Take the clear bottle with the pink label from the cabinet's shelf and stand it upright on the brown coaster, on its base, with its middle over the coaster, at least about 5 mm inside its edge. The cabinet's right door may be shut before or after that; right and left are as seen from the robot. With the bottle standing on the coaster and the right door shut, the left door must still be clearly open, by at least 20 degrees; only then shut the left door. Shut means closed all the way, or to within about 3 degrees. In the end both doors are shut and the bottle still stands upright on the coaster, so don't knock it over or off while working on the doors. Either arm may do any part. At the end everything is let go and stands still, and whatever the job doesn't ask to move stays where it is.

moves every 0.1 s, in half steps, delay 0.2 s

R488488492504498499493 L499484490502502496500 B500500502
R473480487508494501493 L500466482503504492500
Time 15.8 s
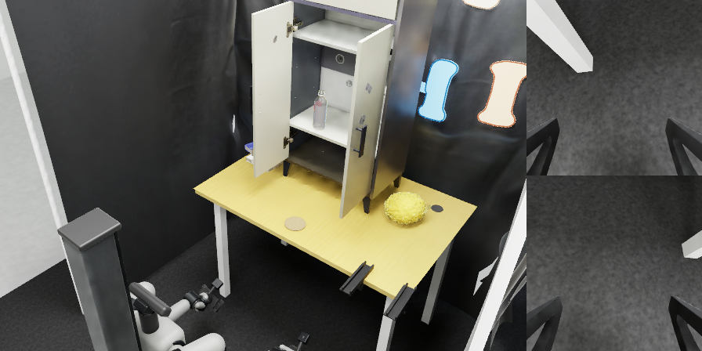C534 R545980598557567548576479438089e461927514 L437983686537568564574520436089e369927590

R446462470514488501476 L494438463504506486500
R428454456518484503481 L488426447503508482500
R414446450521480503469 L486410438506510479500
R409448446521480503481 L485412434505510478500
R410438451521480503469 L488408434505512478500e453510440
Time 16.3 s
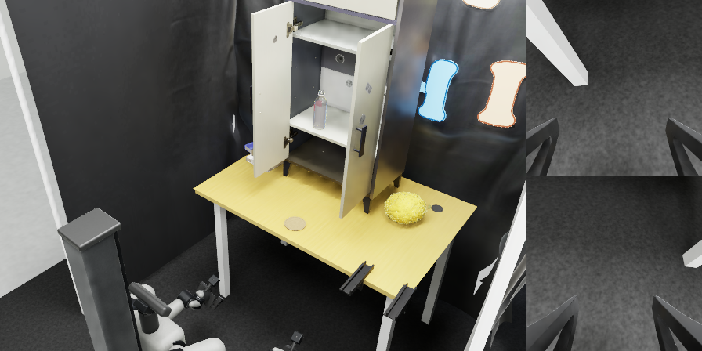C534 R536967593554559560580485442057e455930501 L437968679548559565573514433089e361930584

R413432457524480503481 L489406438505512478500
R425418465525478502472 L493400446505510478500
R430414468525478502485 L495396451505510478500
R442404476515484503488 L497390460504508483500
R453402482506488500500 L497388466502506490500
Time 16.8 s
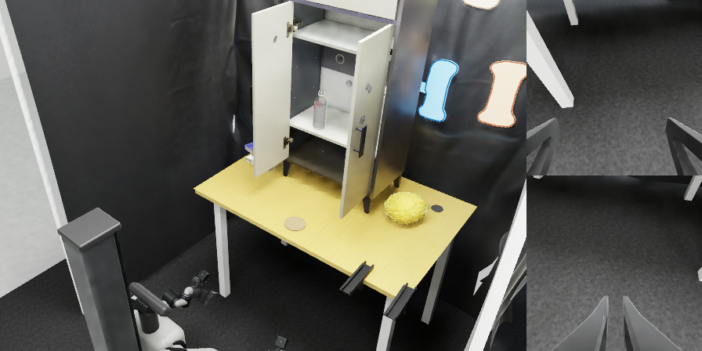C534 R518947581543544579588497453006e444926479 L436942665565545562568503427089e349929574

R461386486498488501500e712204410 L495384485504512499500e350296669
R465406496497492505500e663242460 L493404492505506503500e417336600
R452446520498490510500e620306502 L495444494505498509500e477408528
R449444520498488510500e551378504 L502438490500504500500
R479462500497494505500 L501446489499502498500
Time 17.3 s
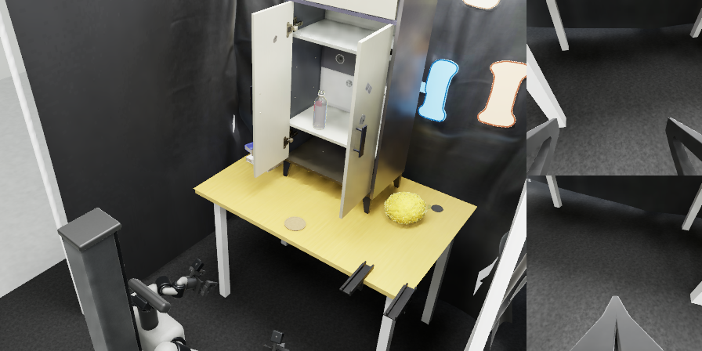C534 R514925576540535585591497459000e466892457 L436921660571538559564500423089e329907592

R496474495 L498456494504498502500
R492452497498496504500 L505438496502502499500
R505448496e485460495 L501444492499500498500
R500416500504498502500 L504414502505506496500
R496440501 L502432499503500497500
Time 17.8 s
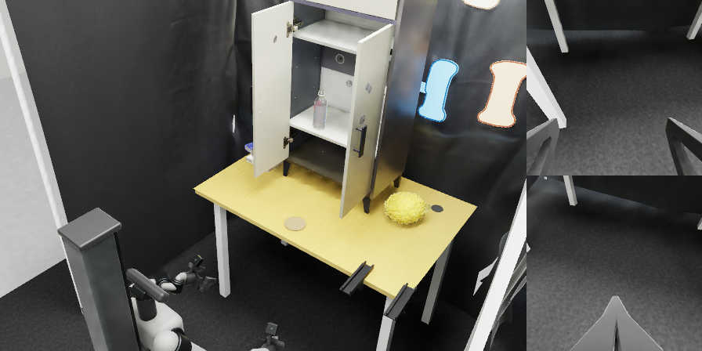C534 R509917578535538586593498463000e473873458 L436912658572539558563499422089e328894591

R500456503 L498460494501496502500
R493450498500496503500 L505438496502502499500
R502450496e486460496 L502444493500500500500
R502418499503498500500 L504414502503504497500
R496442501 L502430496502498499500
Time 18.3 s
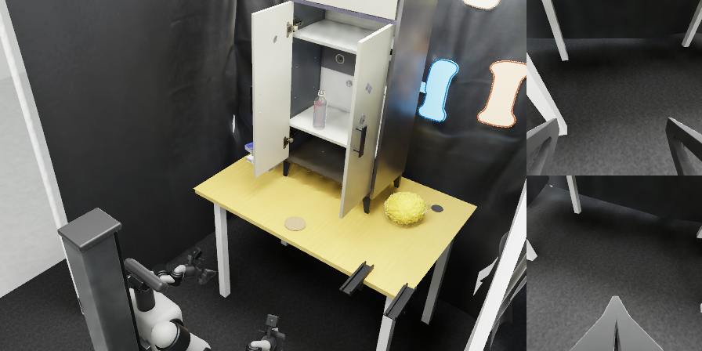C534 R510903577534536587593498465000e471862457 L436898658573537557562499422089e327880593

R498410504506496500500 L504414502503504497500
R493450498e493444498 L503432497502500499500
R502464499 L499458493503498503500
R496444501500496503500 L503434497503502497500
R504444499 L501444492500500500500
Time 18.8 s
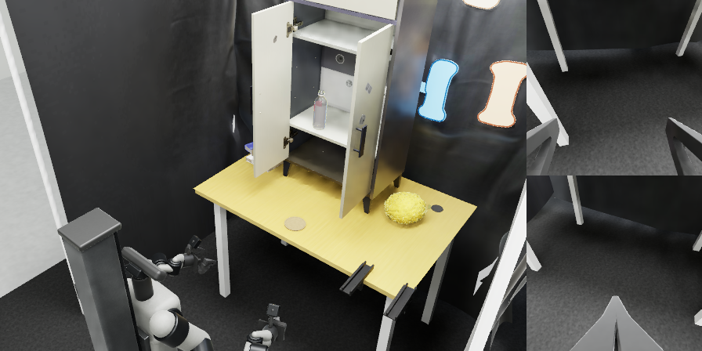C534 R508891578531535589594500467000e468852457 L437884658574534558561500421089e326865595

R503414500503496500500 L504416502503504497500
R494448500e489450499 L502432496502498499500
R502416499504498502500 L504414499503504497500
R496440501 L502432496502500499500
R498460501 L499460493503496503500
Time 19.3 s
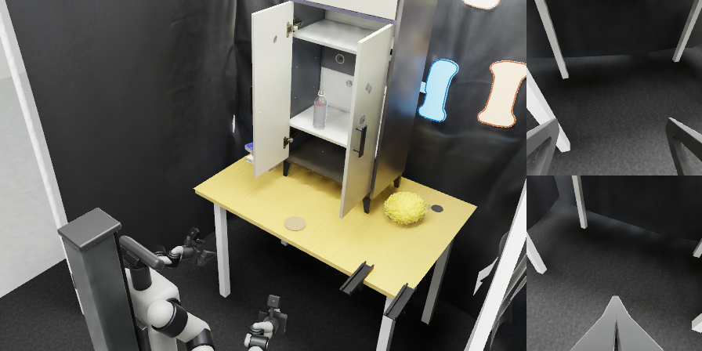C534 R509878577529535589595499469000e467842456 L437873658576534556560499420089e325853596

R492450499500496503500e486458499 L503436497502500499500
R505448496e480464498 L502442493499500498500
R504410502504496499500 L504410505505506496500
R500436503 L503432495502498499500
R501410502504496499500 L504416499500504497500e491402523
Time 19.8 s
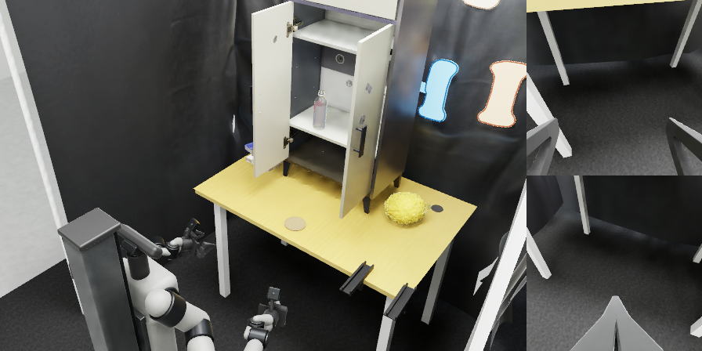C534 R509867577528534590596499471000e465833456 L438860657576532556559499419089e325841596

R493448498 L505436493502502499500
R499466498 L499454496505498503500
R494446500501498504500 L502438496502502499500
R503448497 L499444493497498500500
R501414502503496500500e486450499 L505412503503504497500
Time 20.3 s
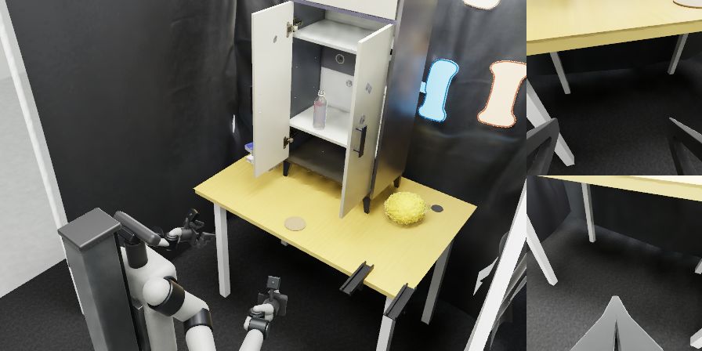C534 R508853577525533591596499474000e464820456 L438848656577532555558499419089e325826598

R494444502e490452501 L505434493502498499500
R501412502504496499500 L504416499503504497500
R496440501 L503434495502500499500
R500462500 L499458493
R494448500501498504500 L502436496502502499500
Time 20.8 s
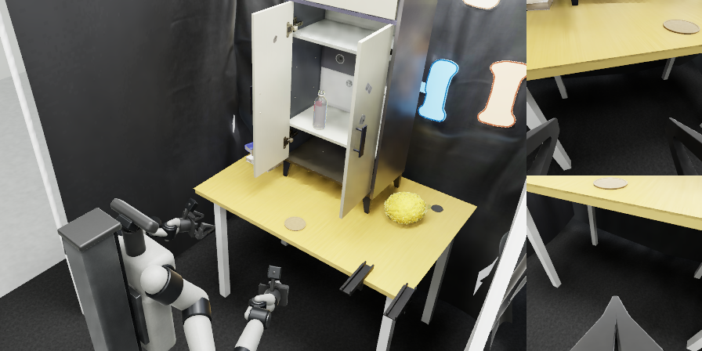C534 R510836578524530593597498476000e462809455 L439831657579529554556500417089e324812599

R502452496 L500446494500498500500
R500418500501496502500e483452502 L504416502503504497500
R496444501e487452503 L502436493500498500500
R501410502504496499500 L504414499503504497500
R497438503 L502434490500498500500
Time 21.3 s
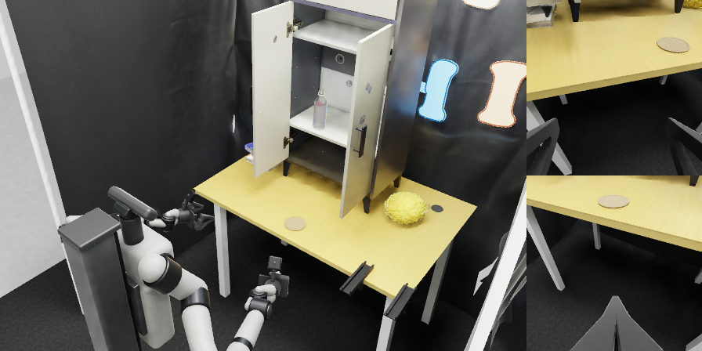C534 R509828577522531593597499477000e462800455 L440821656580528553556499417089e323800600

R498414501504496502500 L504416499502504499500
R494446500e493444501 L502434496503500500500
R502464499 L499458493503496503500
R501444507501494502500 L503436495502500499500
R510444505 L502440493499498498500
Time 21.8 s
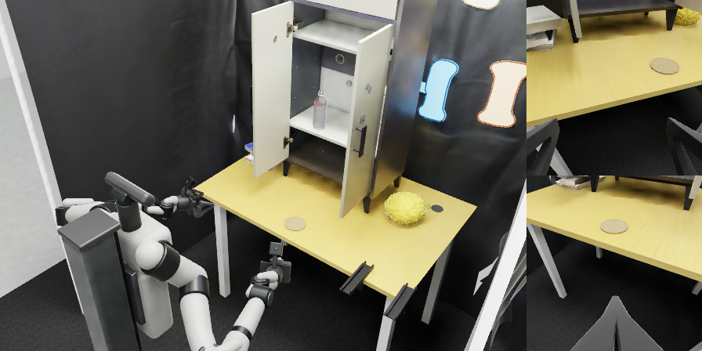C534 R508813578519528594598499480000e461787456 L440807656580527553555501416089e323782603

R509412511504492499500e501450510 L505408503505504496500
R505444506e495456510 L502432496502498499500
R515418514504490502500 L504416499502504499500
R512442511501492502500 L503436495500500500500
R521414519503488497500 L506414500503504497500
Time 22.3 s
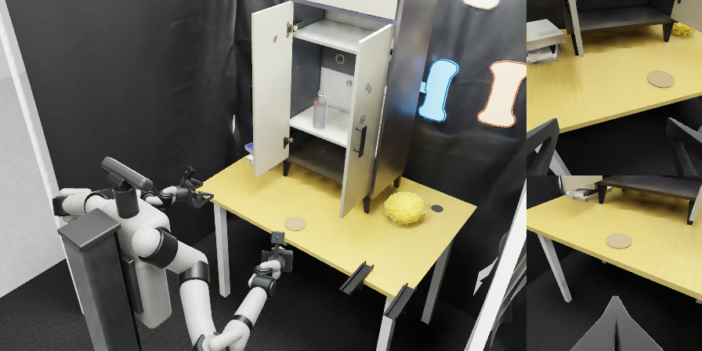C534 R509801579514527595599500485000e461778457 L441794656582525552554499416089e323772602

R510442512503490500500 L503434495502498499500
R514436517503490500500 L510416502
R514430520501486502500 L518392511502498499500
R516432518501488502500e526436518 L529366528
R515440514504492499500e517460514 L534364537505498496500
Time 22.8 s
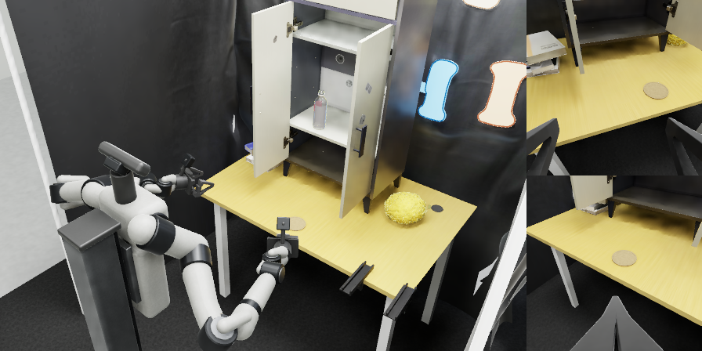C534 R512788583506526596600500494000e467764460 L442779656582525551553500415089e324759604

R502470506 L533382532503500495500
R504492499 L529408531503500495500
L520442520e533514514
L513458512e528522505
L507476505
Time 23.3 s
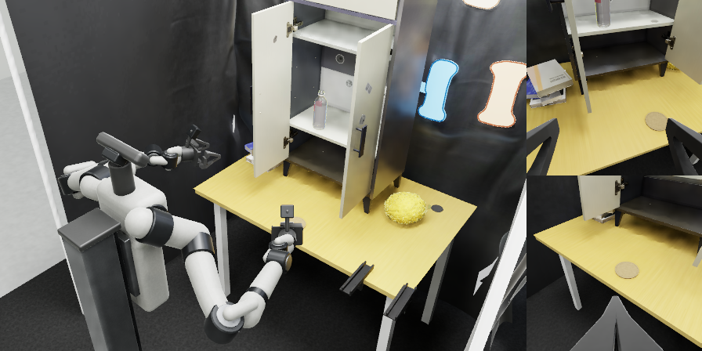C534 R514778586501524597600498499000e470757462 L449754664583522552553501415089e332754609

L503484503
L501492502
L500494500
L500494500
L502494499
L502494499
L502494499
L502496499
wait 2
B505498500
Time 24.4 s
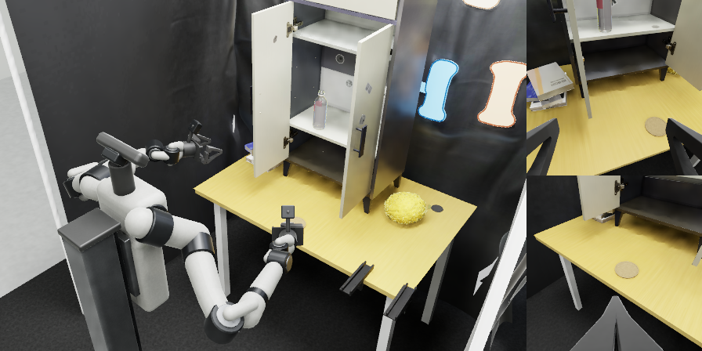C534 R515779586501524597600499499000e471757462 L450750665582521552554500416089e335756610

B509496500
B513494500
B516492500
B517491500
B517491500
B517491500
B517491500
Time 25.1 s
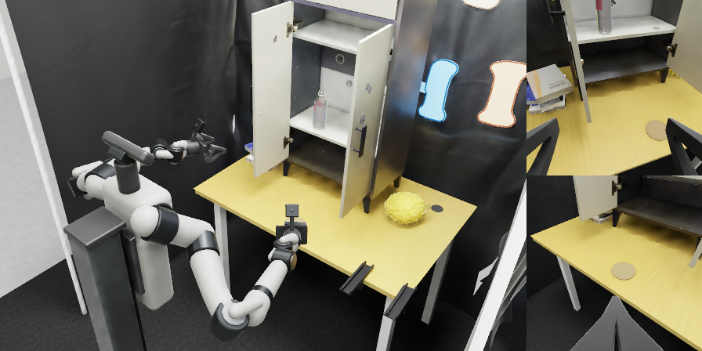C534 R519779588501524597600499499000e475757464 L455750667582521553554500416089e339756612

B518491500
B518491500
B518491500
B517491500
B517491500
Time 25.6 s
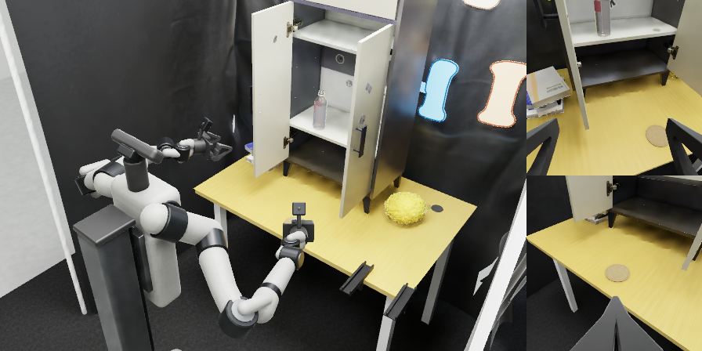C534 R525779590501524597600499499000e480757467 L460750670582521553554500416089e345756615

B517491500
B517491500
B517491500
B517491500
B517491500
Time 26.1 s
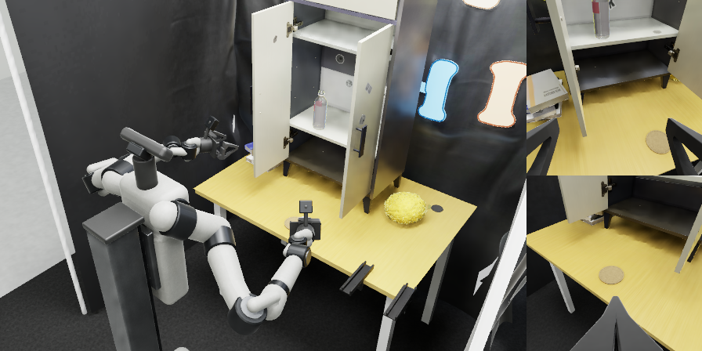C534 R530779593501524597600499499000e485757469 L465750672582521553554500416089e350756617

B517491500
B518491500
B518491500
B518491500
B517491500
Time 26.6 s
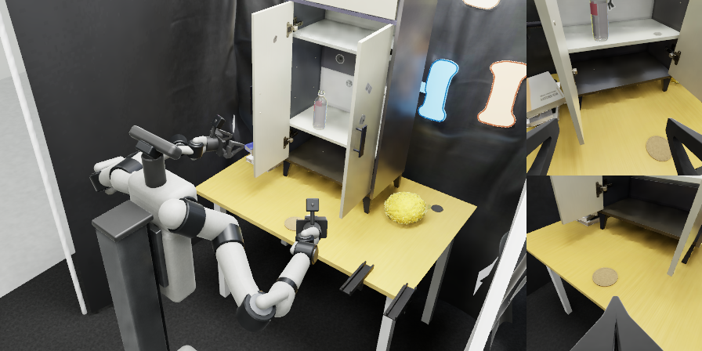C534 R535779595501524597600499499000e491757472 L471750675582521553554500416089e356756619

B517491500
B517491500
B517491500
B517491500
B517491500
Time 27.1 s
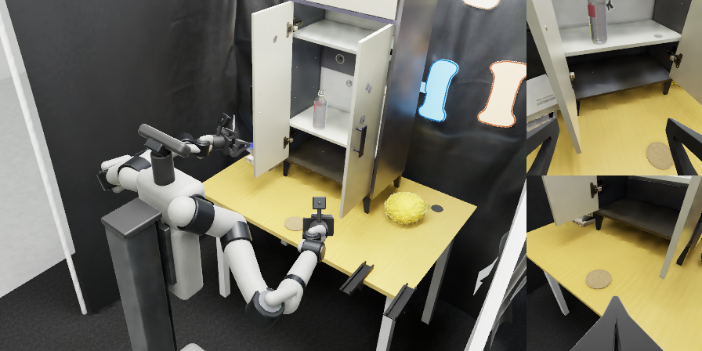C534 R541779598501524597600499499000e497757474 L476750677582521553554500416089e361756622

B517491500
B517491500
B518491500
B518492500
B518492500
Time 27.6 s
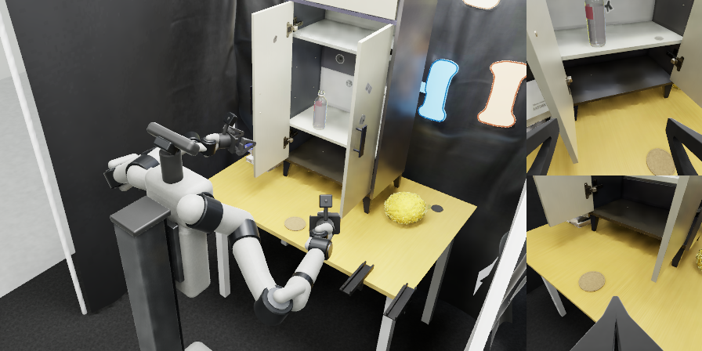C534 R546779600501524597600499499000e502757477 L482750680582521553554500416089e367756624

B517491500
B517491500
B517491500
B517491500
B517491500
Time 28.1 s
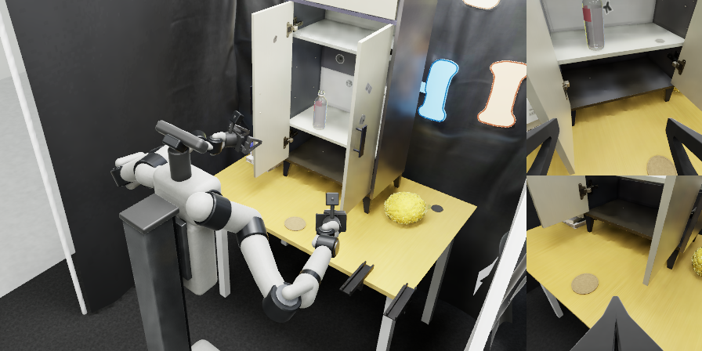C534 R552779603501524597600499499000e508757479 L487750682582521553554500416089e372756627

B517491500
B517491500
B518491500
B518491500
B518491500
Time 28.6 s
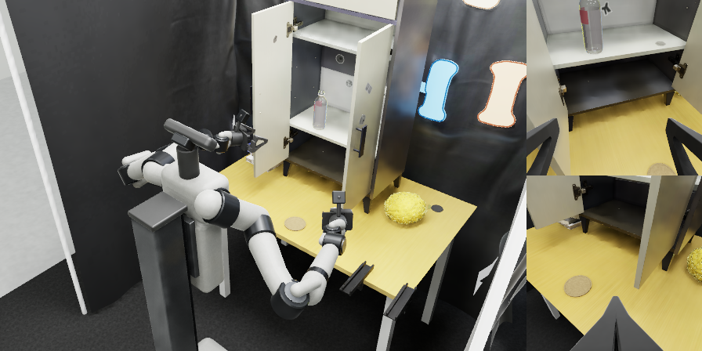C534 R557779605501524597600499499000e513757482 L493750685582521553554500416089e378756629

B517491500
B517491500
B517491500
B517491500
B517491500
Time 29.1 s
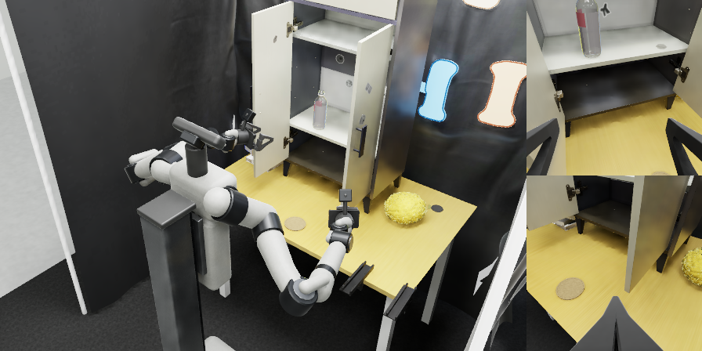C534 R564779608501524597600499499000e519757485 L499750688582521553554500416089e384756632

B517491500
B517491500
B517491500
B518491500
B518491500
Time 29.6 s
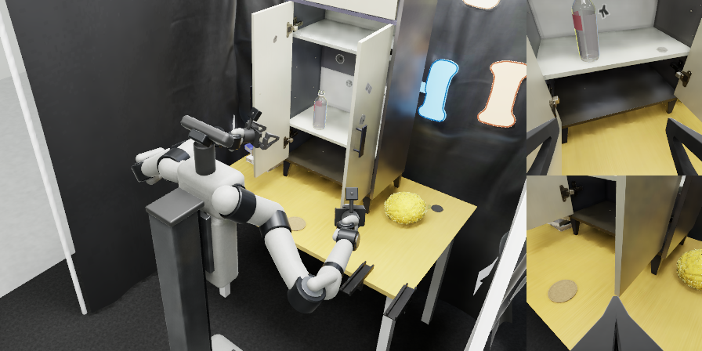C534 R569779610501524597600499499000e524757487 L504750690582521553554500416089e389756634

B518491500
B517491500
B517491500
B517491500
B517491500
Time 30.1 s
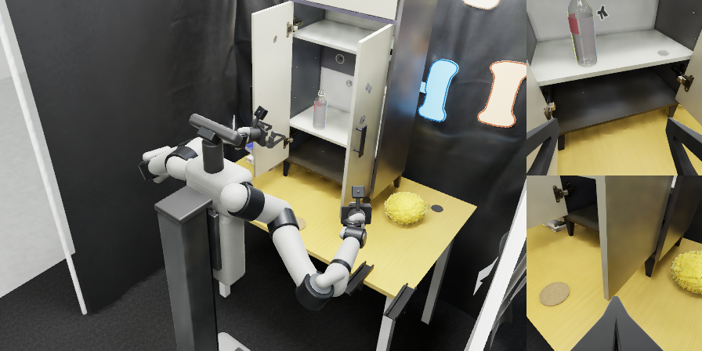C534 R574779613501524597600499499000e530757489 L510750692582521553554500416089e395756637

B517491500
B517491500
B517491500
B517491500
B518491500
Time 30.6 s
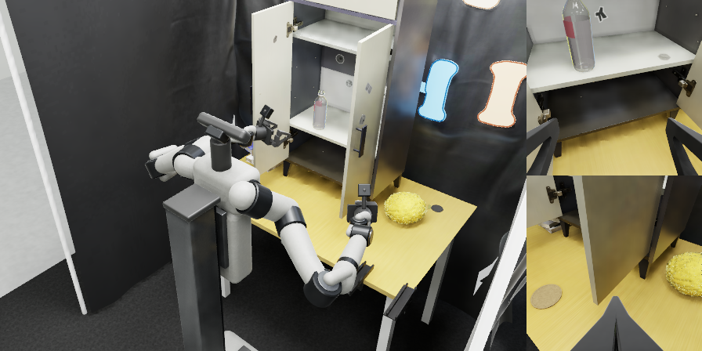C534 R580779615501524597600499499000e536757492 L515750695582521553554500416089e400756639

B518491500
B518491500
B517491500
B517491500
B517492500
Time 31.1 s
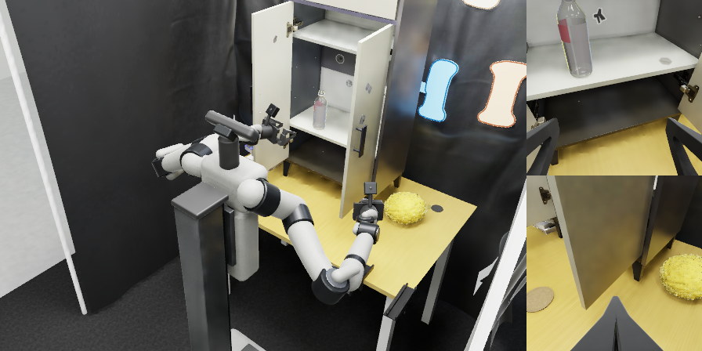C534 R585779618501524597600499499000e541757494 L521750697582521553554500416089e406756642

B513494500
B508496500
hold
hold
hold
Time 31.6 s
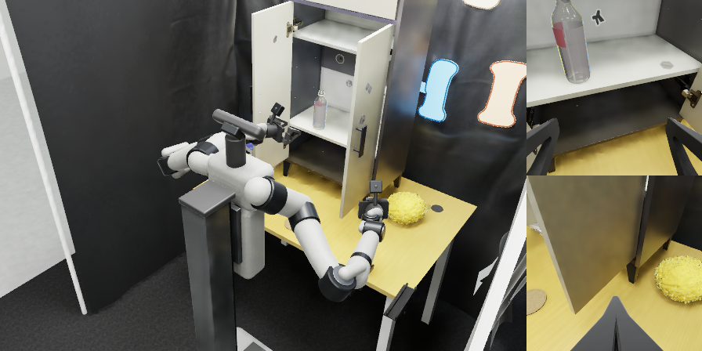C534 R590779620501524597600499499000e545757497 L525750700582521553554500416089e411756645

hold
L506498513500498500500
L515500527500496500500
L529502552500492497500e552520511
L539500570500488497500e573528514
L548500580499488498500
L555496582500488497500
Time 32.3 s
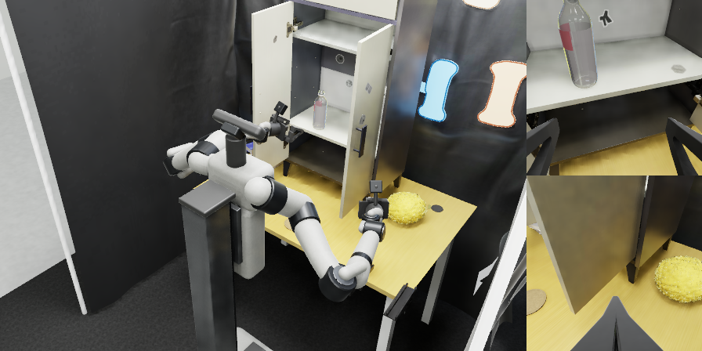C534 R590779620501524597600499499000e546757497 L529752707580521556558501418089e417758646

L552492582502488496500e594514514
L551494575500490497500e597518506
L545498559497492497500
L536496551500492497500
L528496529
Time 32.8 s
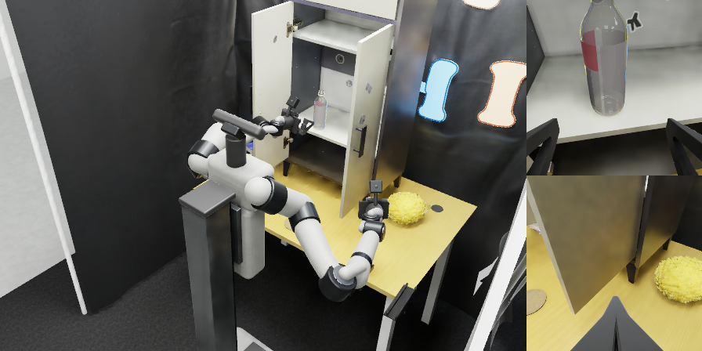C534 R590779620501524597600499499000e546757497 L540754727573521565566500425089e437762650

L520496520e542512491
L511496509e529514488
L504498502
L499508498
L499510498
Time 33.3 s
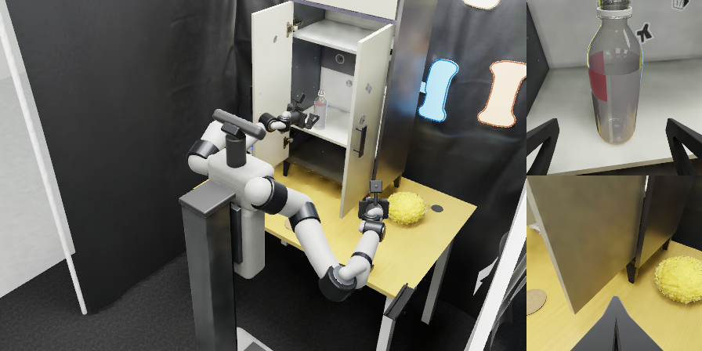C534 R590779620501524597600499499000e546757497 L545752734572519567568501427089e447762650

L499508498
L497508500
L497506500
hold
hold
hold
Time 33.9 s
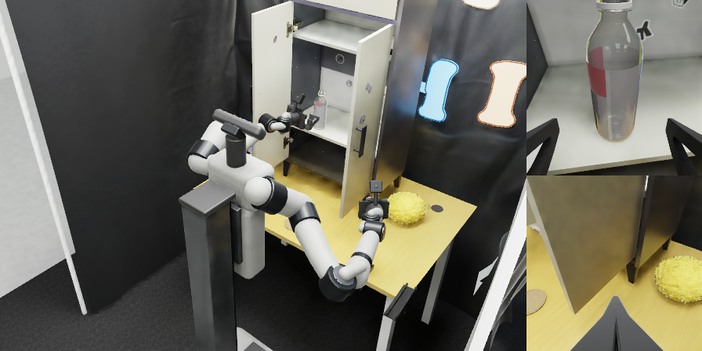C534 R590779620501524597600499499000e546757497 L545753734572519567568500427089e448762650

hold
L513498512498498501500
L526498525
L540490532
L550476531e564480504
L550476534e568478502
L549480532
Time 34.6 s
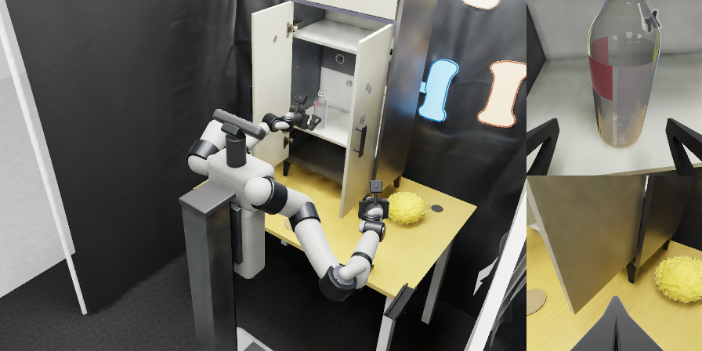C534 R590779620501524597600499499000e546757497 L549757739570523567569500428089e452760652

L536478527
L527474519
L516478507503500497494
L508482501503500497494
L503484500503500500488
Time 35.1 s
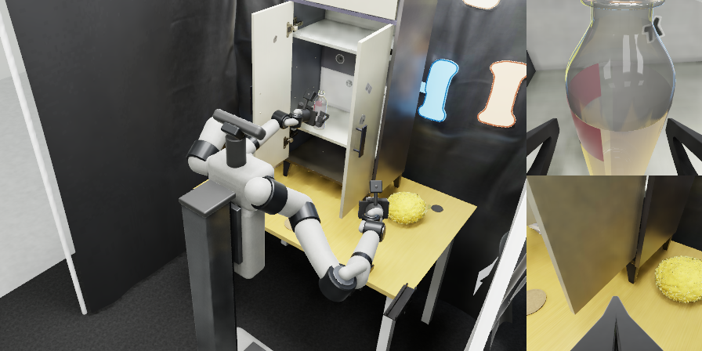C534 R590779620501524597600499499000e546757497 L557756745571523567569499427088e463755653

L501484502503500500488
L503484503504500499488
L504484502504500499488
L503488500502500499488
L502492499500500500488
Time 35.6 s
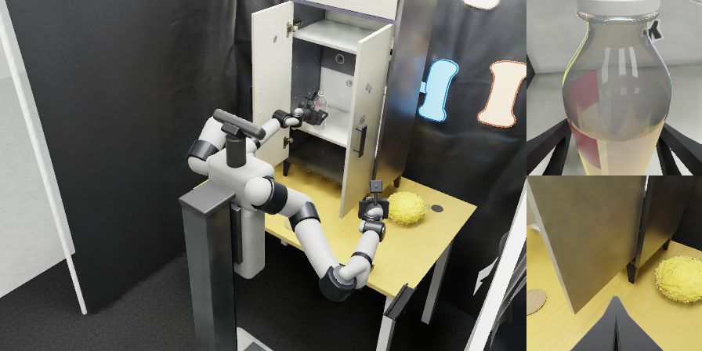C534 R590779620501524597600499499000e546757497 L557755745571522567569500427066e464754653

L502494499500500500488
L500496500500500500488
L500496500500500500488
L500496500500500500488
L500498500500500500494
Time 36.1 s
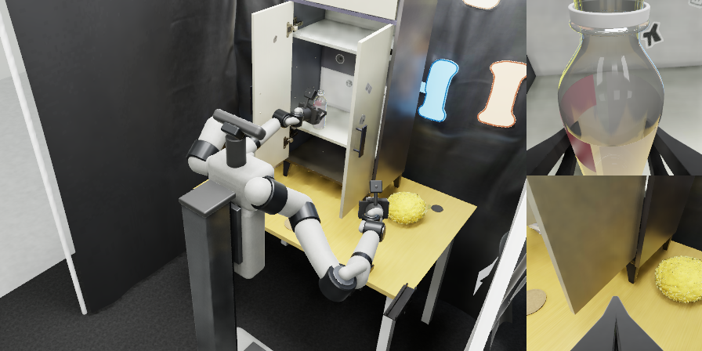C534 R590779620501524597600499499000e546757497 L557755746571522567569500427051e464754653

L500498500500500500494
L500498500500500500494
L500498500500500500504
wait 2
L496480495
L492462491
L481462474502502499500
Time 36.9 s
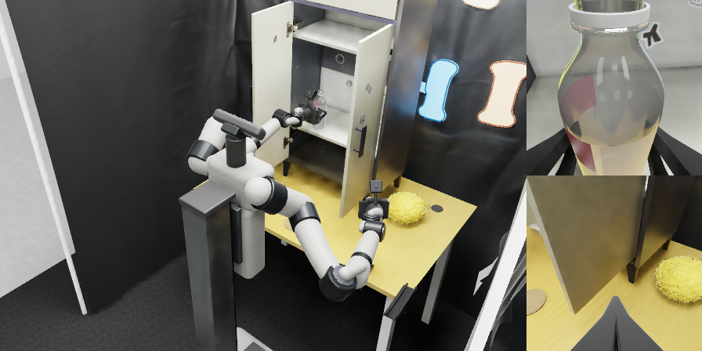C534 R590779620501524597600499499000e546757497 L558754745571522567569500427051e463754653

L464478465
L445502439498504501500
L434520417497508503500e435576458
L428522406500508503500e435580445
L432524403498508501500
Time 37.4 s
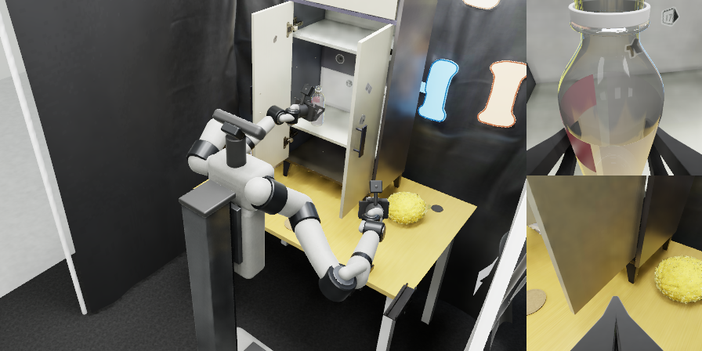C534 R590779620501524597600499499000e546757497 L550745732575519564565500424051e454762649

L441542400497512503500
L445552405498512504500
L460578408497514505500e433550428
L473590413495516504500e436544426
L483602422497516503500
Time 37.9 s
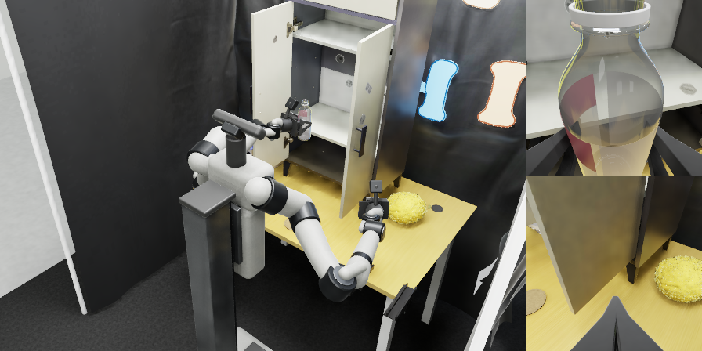C534 R590779620501524597600499499000e546757497 L538751709580519557558500418051e439776637

L490604427500516503500
L496608425500518503500
L495608423500518503500
L493606424498518504500
L496608425497518503500e447490469
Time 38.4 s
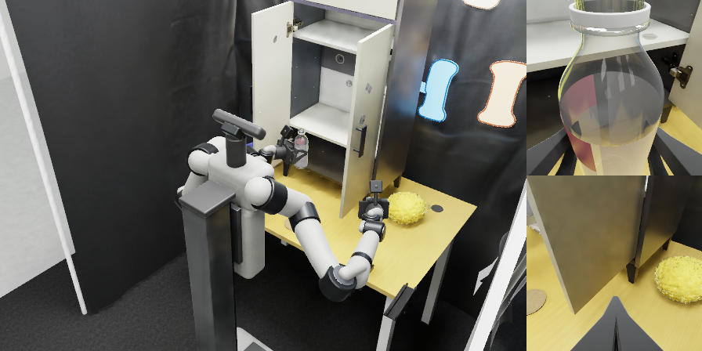C534 R590779620501524597600499499000e546757497 L536774691587519546546500411051e425782622

L494610429497518503500e455488475
L493608427498518504500
L491598437498514504500
L492588444498512501500
L487582461498508501500
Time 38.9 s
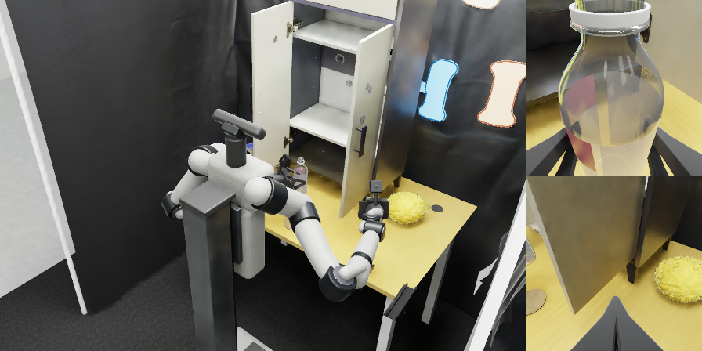C534 R590779620501524597600499499000e546757497 L535798674593519532533500406051e416782615

L486578468
L487560479
L493542482
L498520489
L499508490
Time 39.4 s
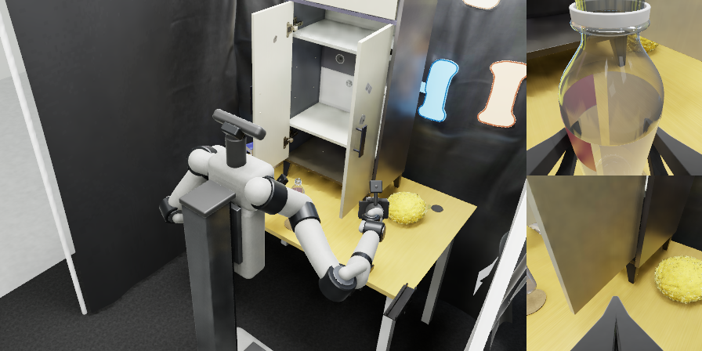C534 R590779620501524597600499499000e546757497 L532816668594521528529500404051e414783610

L501502492
L499500493
L499500493
L499502493
L500502494
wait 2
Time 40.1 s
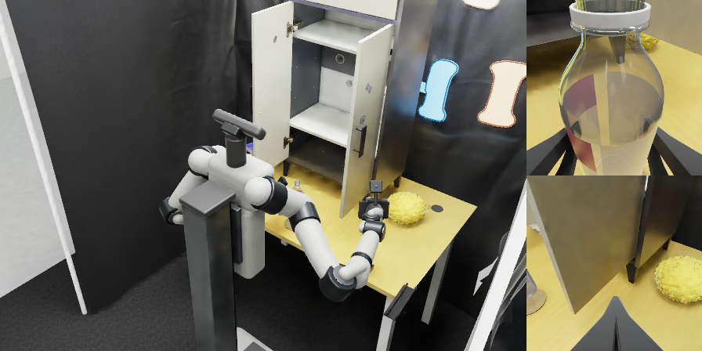C534 R590779620501524597600499499000e546757497 L532817667594520528529500404051e415783609

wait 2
L500510500
L499520498
L499528498500498503500
L500524500
L501520502
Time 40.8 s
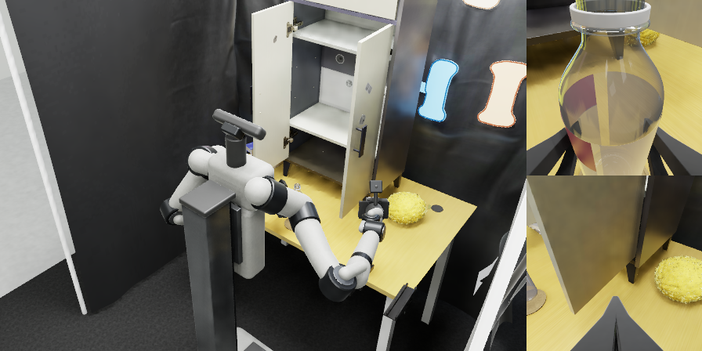C534 R590779620501524597600499499000e546757497 L532821666594521528529500404051e415784608

L500516503
L501504502
L503498503
L501498504
L501498504
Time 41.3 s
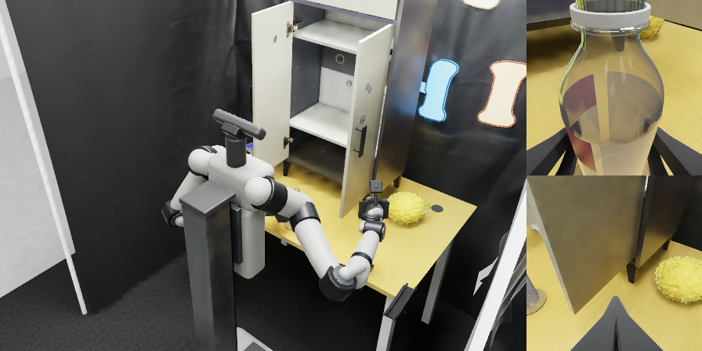C534 R590779620501524597600499499000e546757497 L531826665593521529530500404051e417785607

L500498503
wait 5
R496502520500502500500 L500496500500500500540
R491504539500504500500 L500496500500500500540
R485506571502508499500 L500496500500500500528
R483498594505512493500 L501496502500500500508
R479494595505512493500 L483484496500502500500
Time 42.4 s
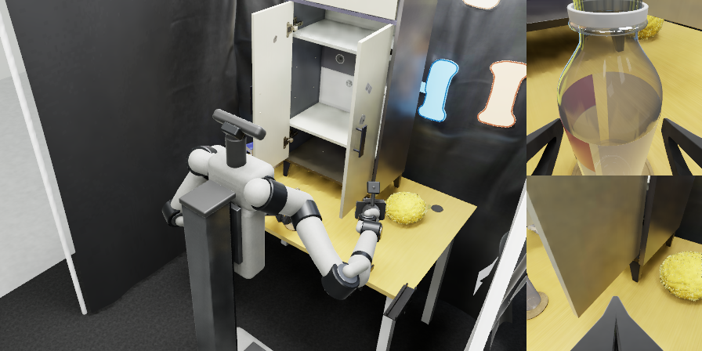C534 R588782625503525597600502496000e548757500 L532826665593521529529500404085e416785607

R488480590508514493500 L468474491
R480480572507510496500 L445462482500506503500
R467488557504504499500 L429466476498508504500
R464490547502504499500 L423462484498508504500
R463494545 L426464490498508504500
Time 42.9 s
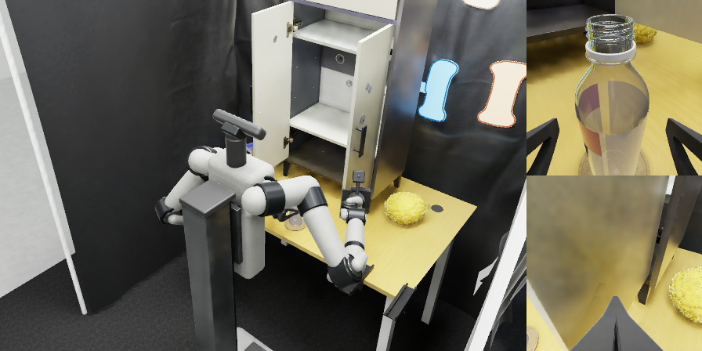C534 R580784645512521597599500488000e553764515 L525819664594521527527501404089e409781607

R453490556502506499500 L423462518500506503494
R450490564502508499500 L422464541498504501494e443438525
R452488576503508500500 L422460557498502501488e454442524
R457488582503510500500 L425462560498504501488
R468488591503510500500 L425464560497504500488
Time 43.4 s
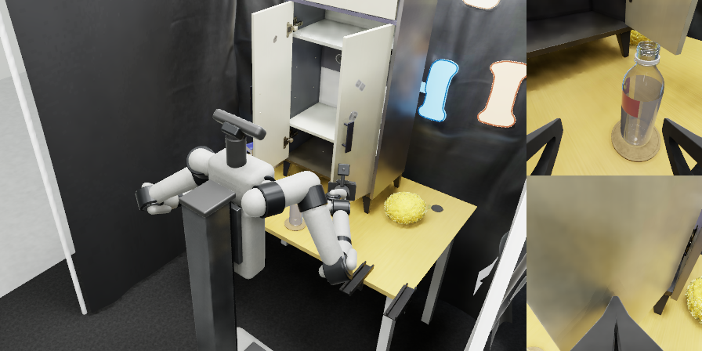C534 R570784657518522596598499482000e549772527 L506808671595522524524501403081e394769609

R474486596503510500500e444540606 L422468562496502501488
R488486600502510499500e439534610 L423464567498502501488
R490484601503510503500 L424462568498502501488e510516478
R502488594501510502500 L422464569497500500488e518526482
R510486589502510499500e460492598 L422454578499498496488
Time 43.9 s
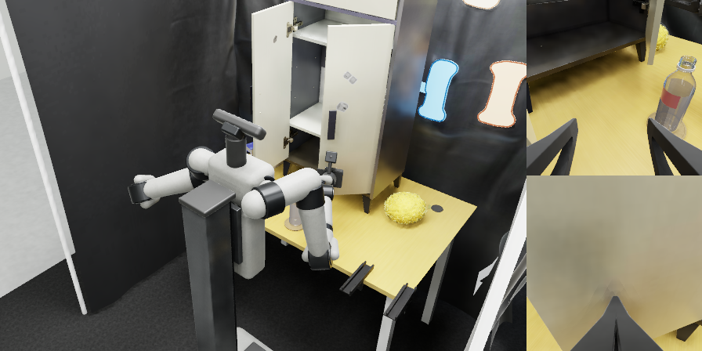C534 R564785679526522594596499473000e539781550 L487797688595521521521501402056e390763609

R517486575502508499500e457492585 L444450588502498499488
R515484566504506502500 L469450593502498499488e524504553
R509488532501504502514 L516454592502496499488e533504569
R505484503502500499510 L548458593502490499488
R499478456502498499534e477524464 L561474574500490500488
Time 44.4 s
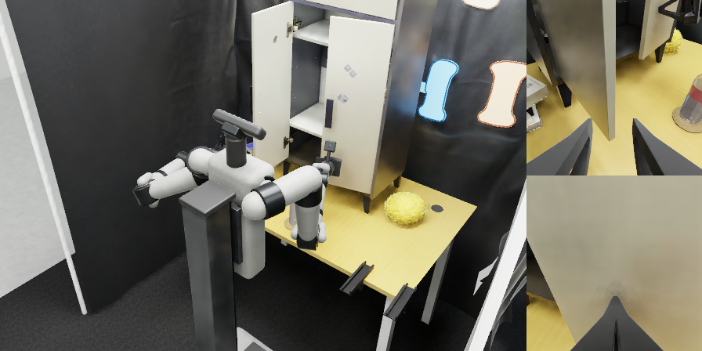C534 R566785698533522592594500467000e531780568 L474787711595520523523500403028e395766615

R495480420500496500525e471538432 L556472566504492502488
R490490396498496501540 L537478547504494502490
R486502388496494501531 L524484532501496502493
R490496401497494500539 L510492518501498502495
R491494418497496500525e482516426 L504500505
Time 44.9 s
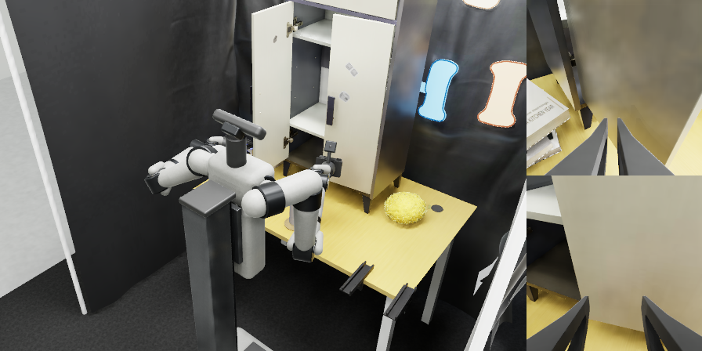C534 R564778684530520593595500469051e528785560 L485783724594520528529500404005e401764628

R495498444497498500520e480510452
R493498461500498500509
R497500481500498500505
R502498490
hold
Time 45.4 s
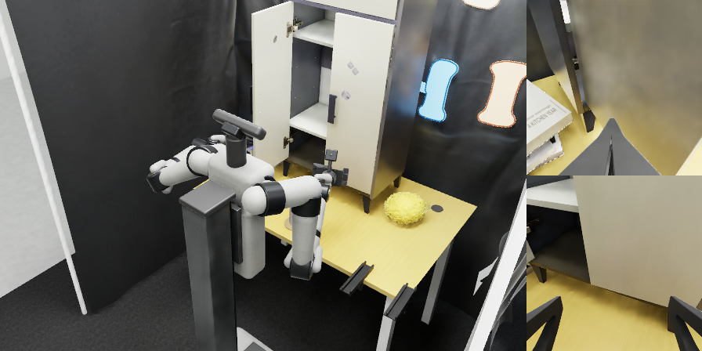C534 R563777668527521594596500472088e526788545 L486783725594520529529501404000e402764630

hold
hold
hold
R499496498
R499496498
hold
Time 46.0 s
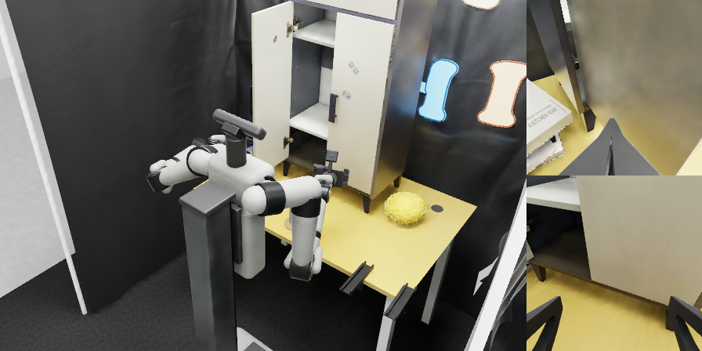C534 R563777668527521594596500472088e526788544 L486783725594520529529501404000e402764630

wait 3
L515498487
L530498474497498500500
L546498458
L549500456497498497500
L556502455497496497500
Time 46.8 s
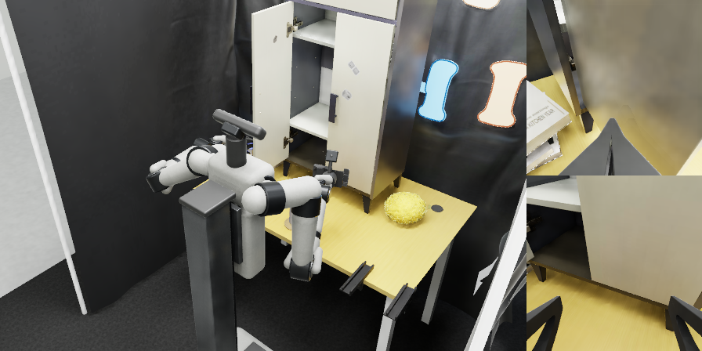C534 R563777668527521594596500472088e526788544 L490782723593521530530501405000e402764629

L566502451497494500500
L582498454497494500500
L591496459499494498500
L597488473500494497500
L601484483500492497500
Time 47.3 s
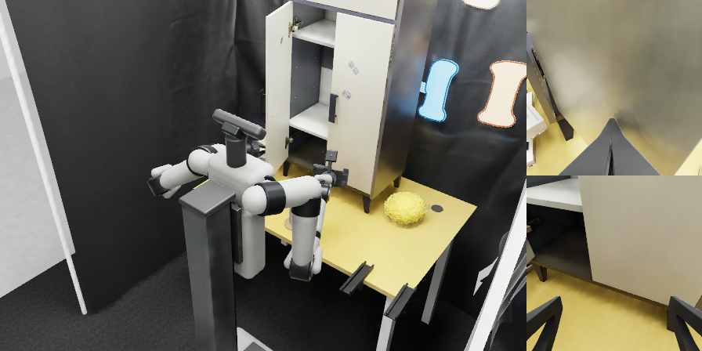C534 R563777668527521594596500473088e526788544 L504785714590522537538500407000e404767628

L602482497500490497500
L601480508502490496500
L597476522502492496500
L591476530502490496500
L578476536502490496500e585508523
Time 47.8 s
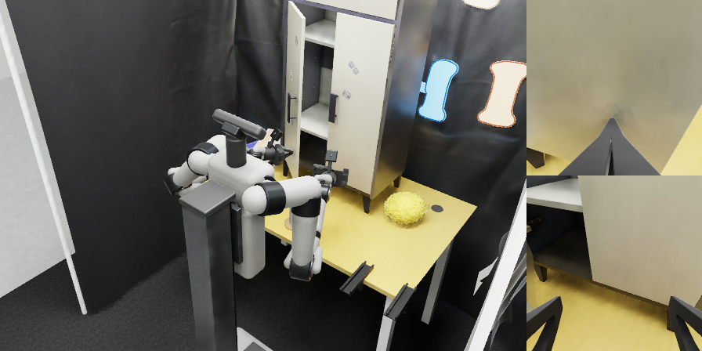C534 R563777668527521594596500473088e526788544 L530786711587523544545500411000e420771635

L568476537500492494500
L539476524500496494509
L513476512502498496509
L466478494502502499533
L431476480502504499526
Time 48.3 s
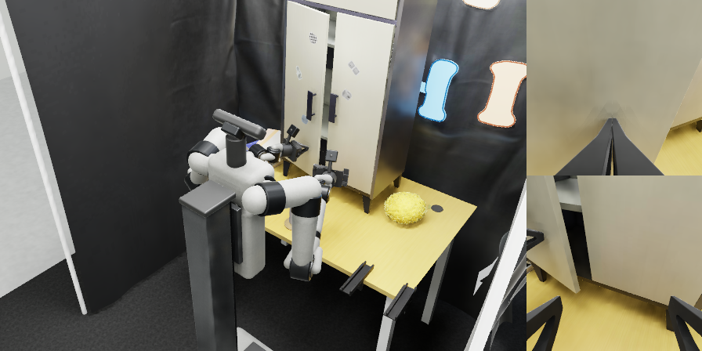C534 R563777668527521594596500472088e526788544 L543785718585522548550499413003e432773639

L400480472500504500540
L394496462497508503532
L408498460495508504540
L423498466497506503524
L451498471497506500519
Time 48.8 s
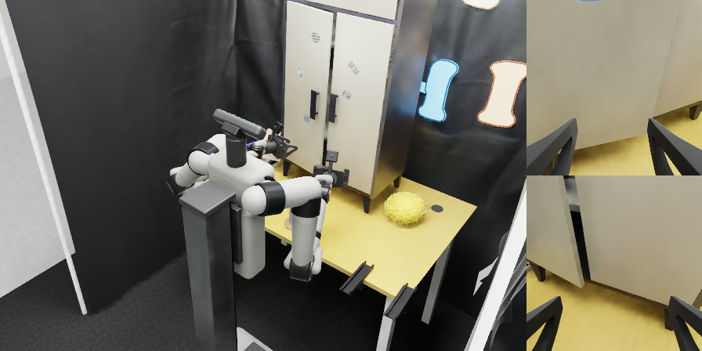C534 R563777667528521594596500472088e526788544 L522778713586520547547501412071e416771634

L467502480497504500509
L487498488497504500505
L496492493
L502492496
L502492496
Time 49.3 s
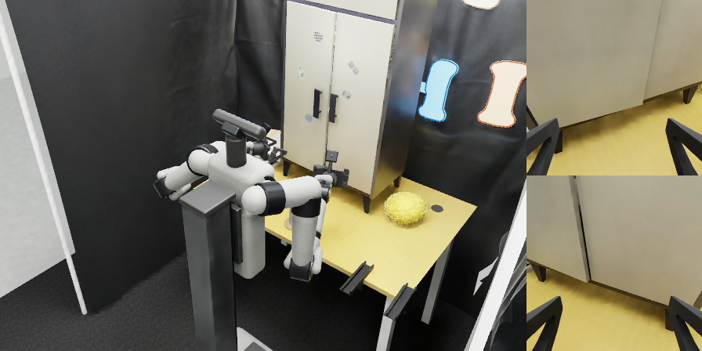C534 R563777667527521594596500472088e526788544 L514778709587522545546500411089e408770629

L502492496
L502492496
L500494497
L499496498
hold
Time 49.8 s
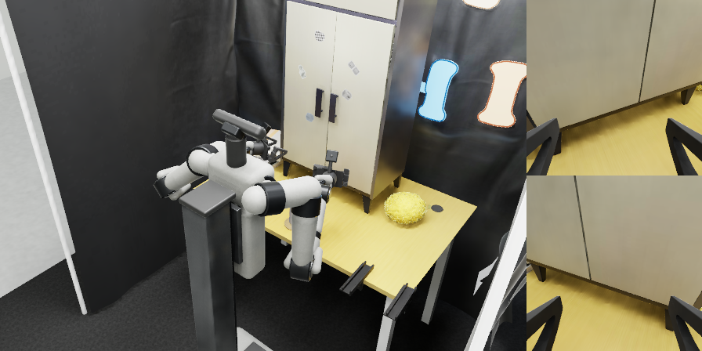C534 R563777667527521594596500472088e526788544 L514778709587521544545500411089e408770629

L502496499
L502496499
hold
hold
hold
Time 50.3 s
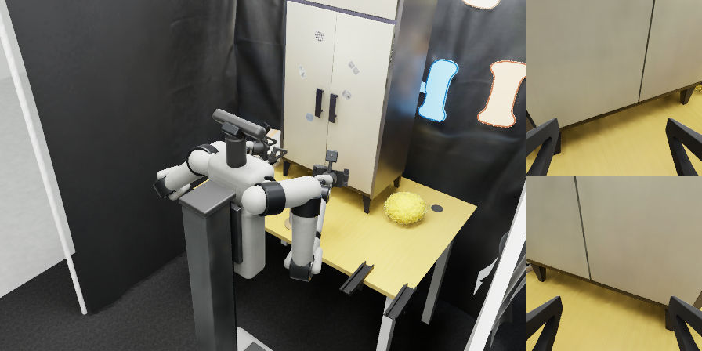C534 R563777667527521594596500472088e526788544 L514778709587521544545500411089e407770628

hold
hold
hold
hold
hold
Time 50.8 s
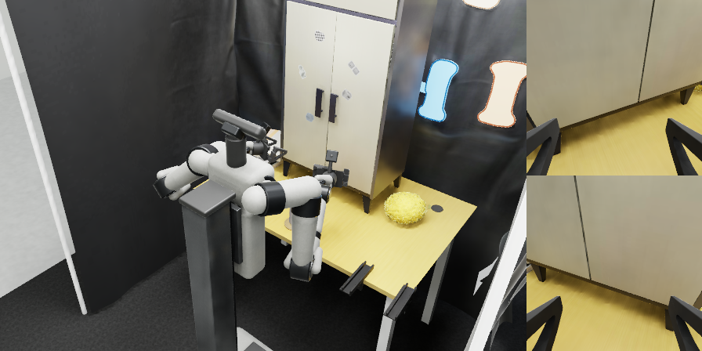C534 R563777667527521594596500472088e526788544 L514778709587521544545500411089e407770628

hold
hold
hold
hold
hold
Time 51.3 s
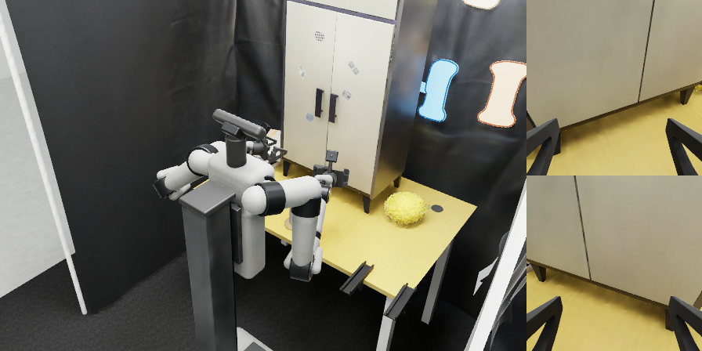C534 R563777667527521594596500472088e526788544 L514778709587521544545500411089e407770628

done
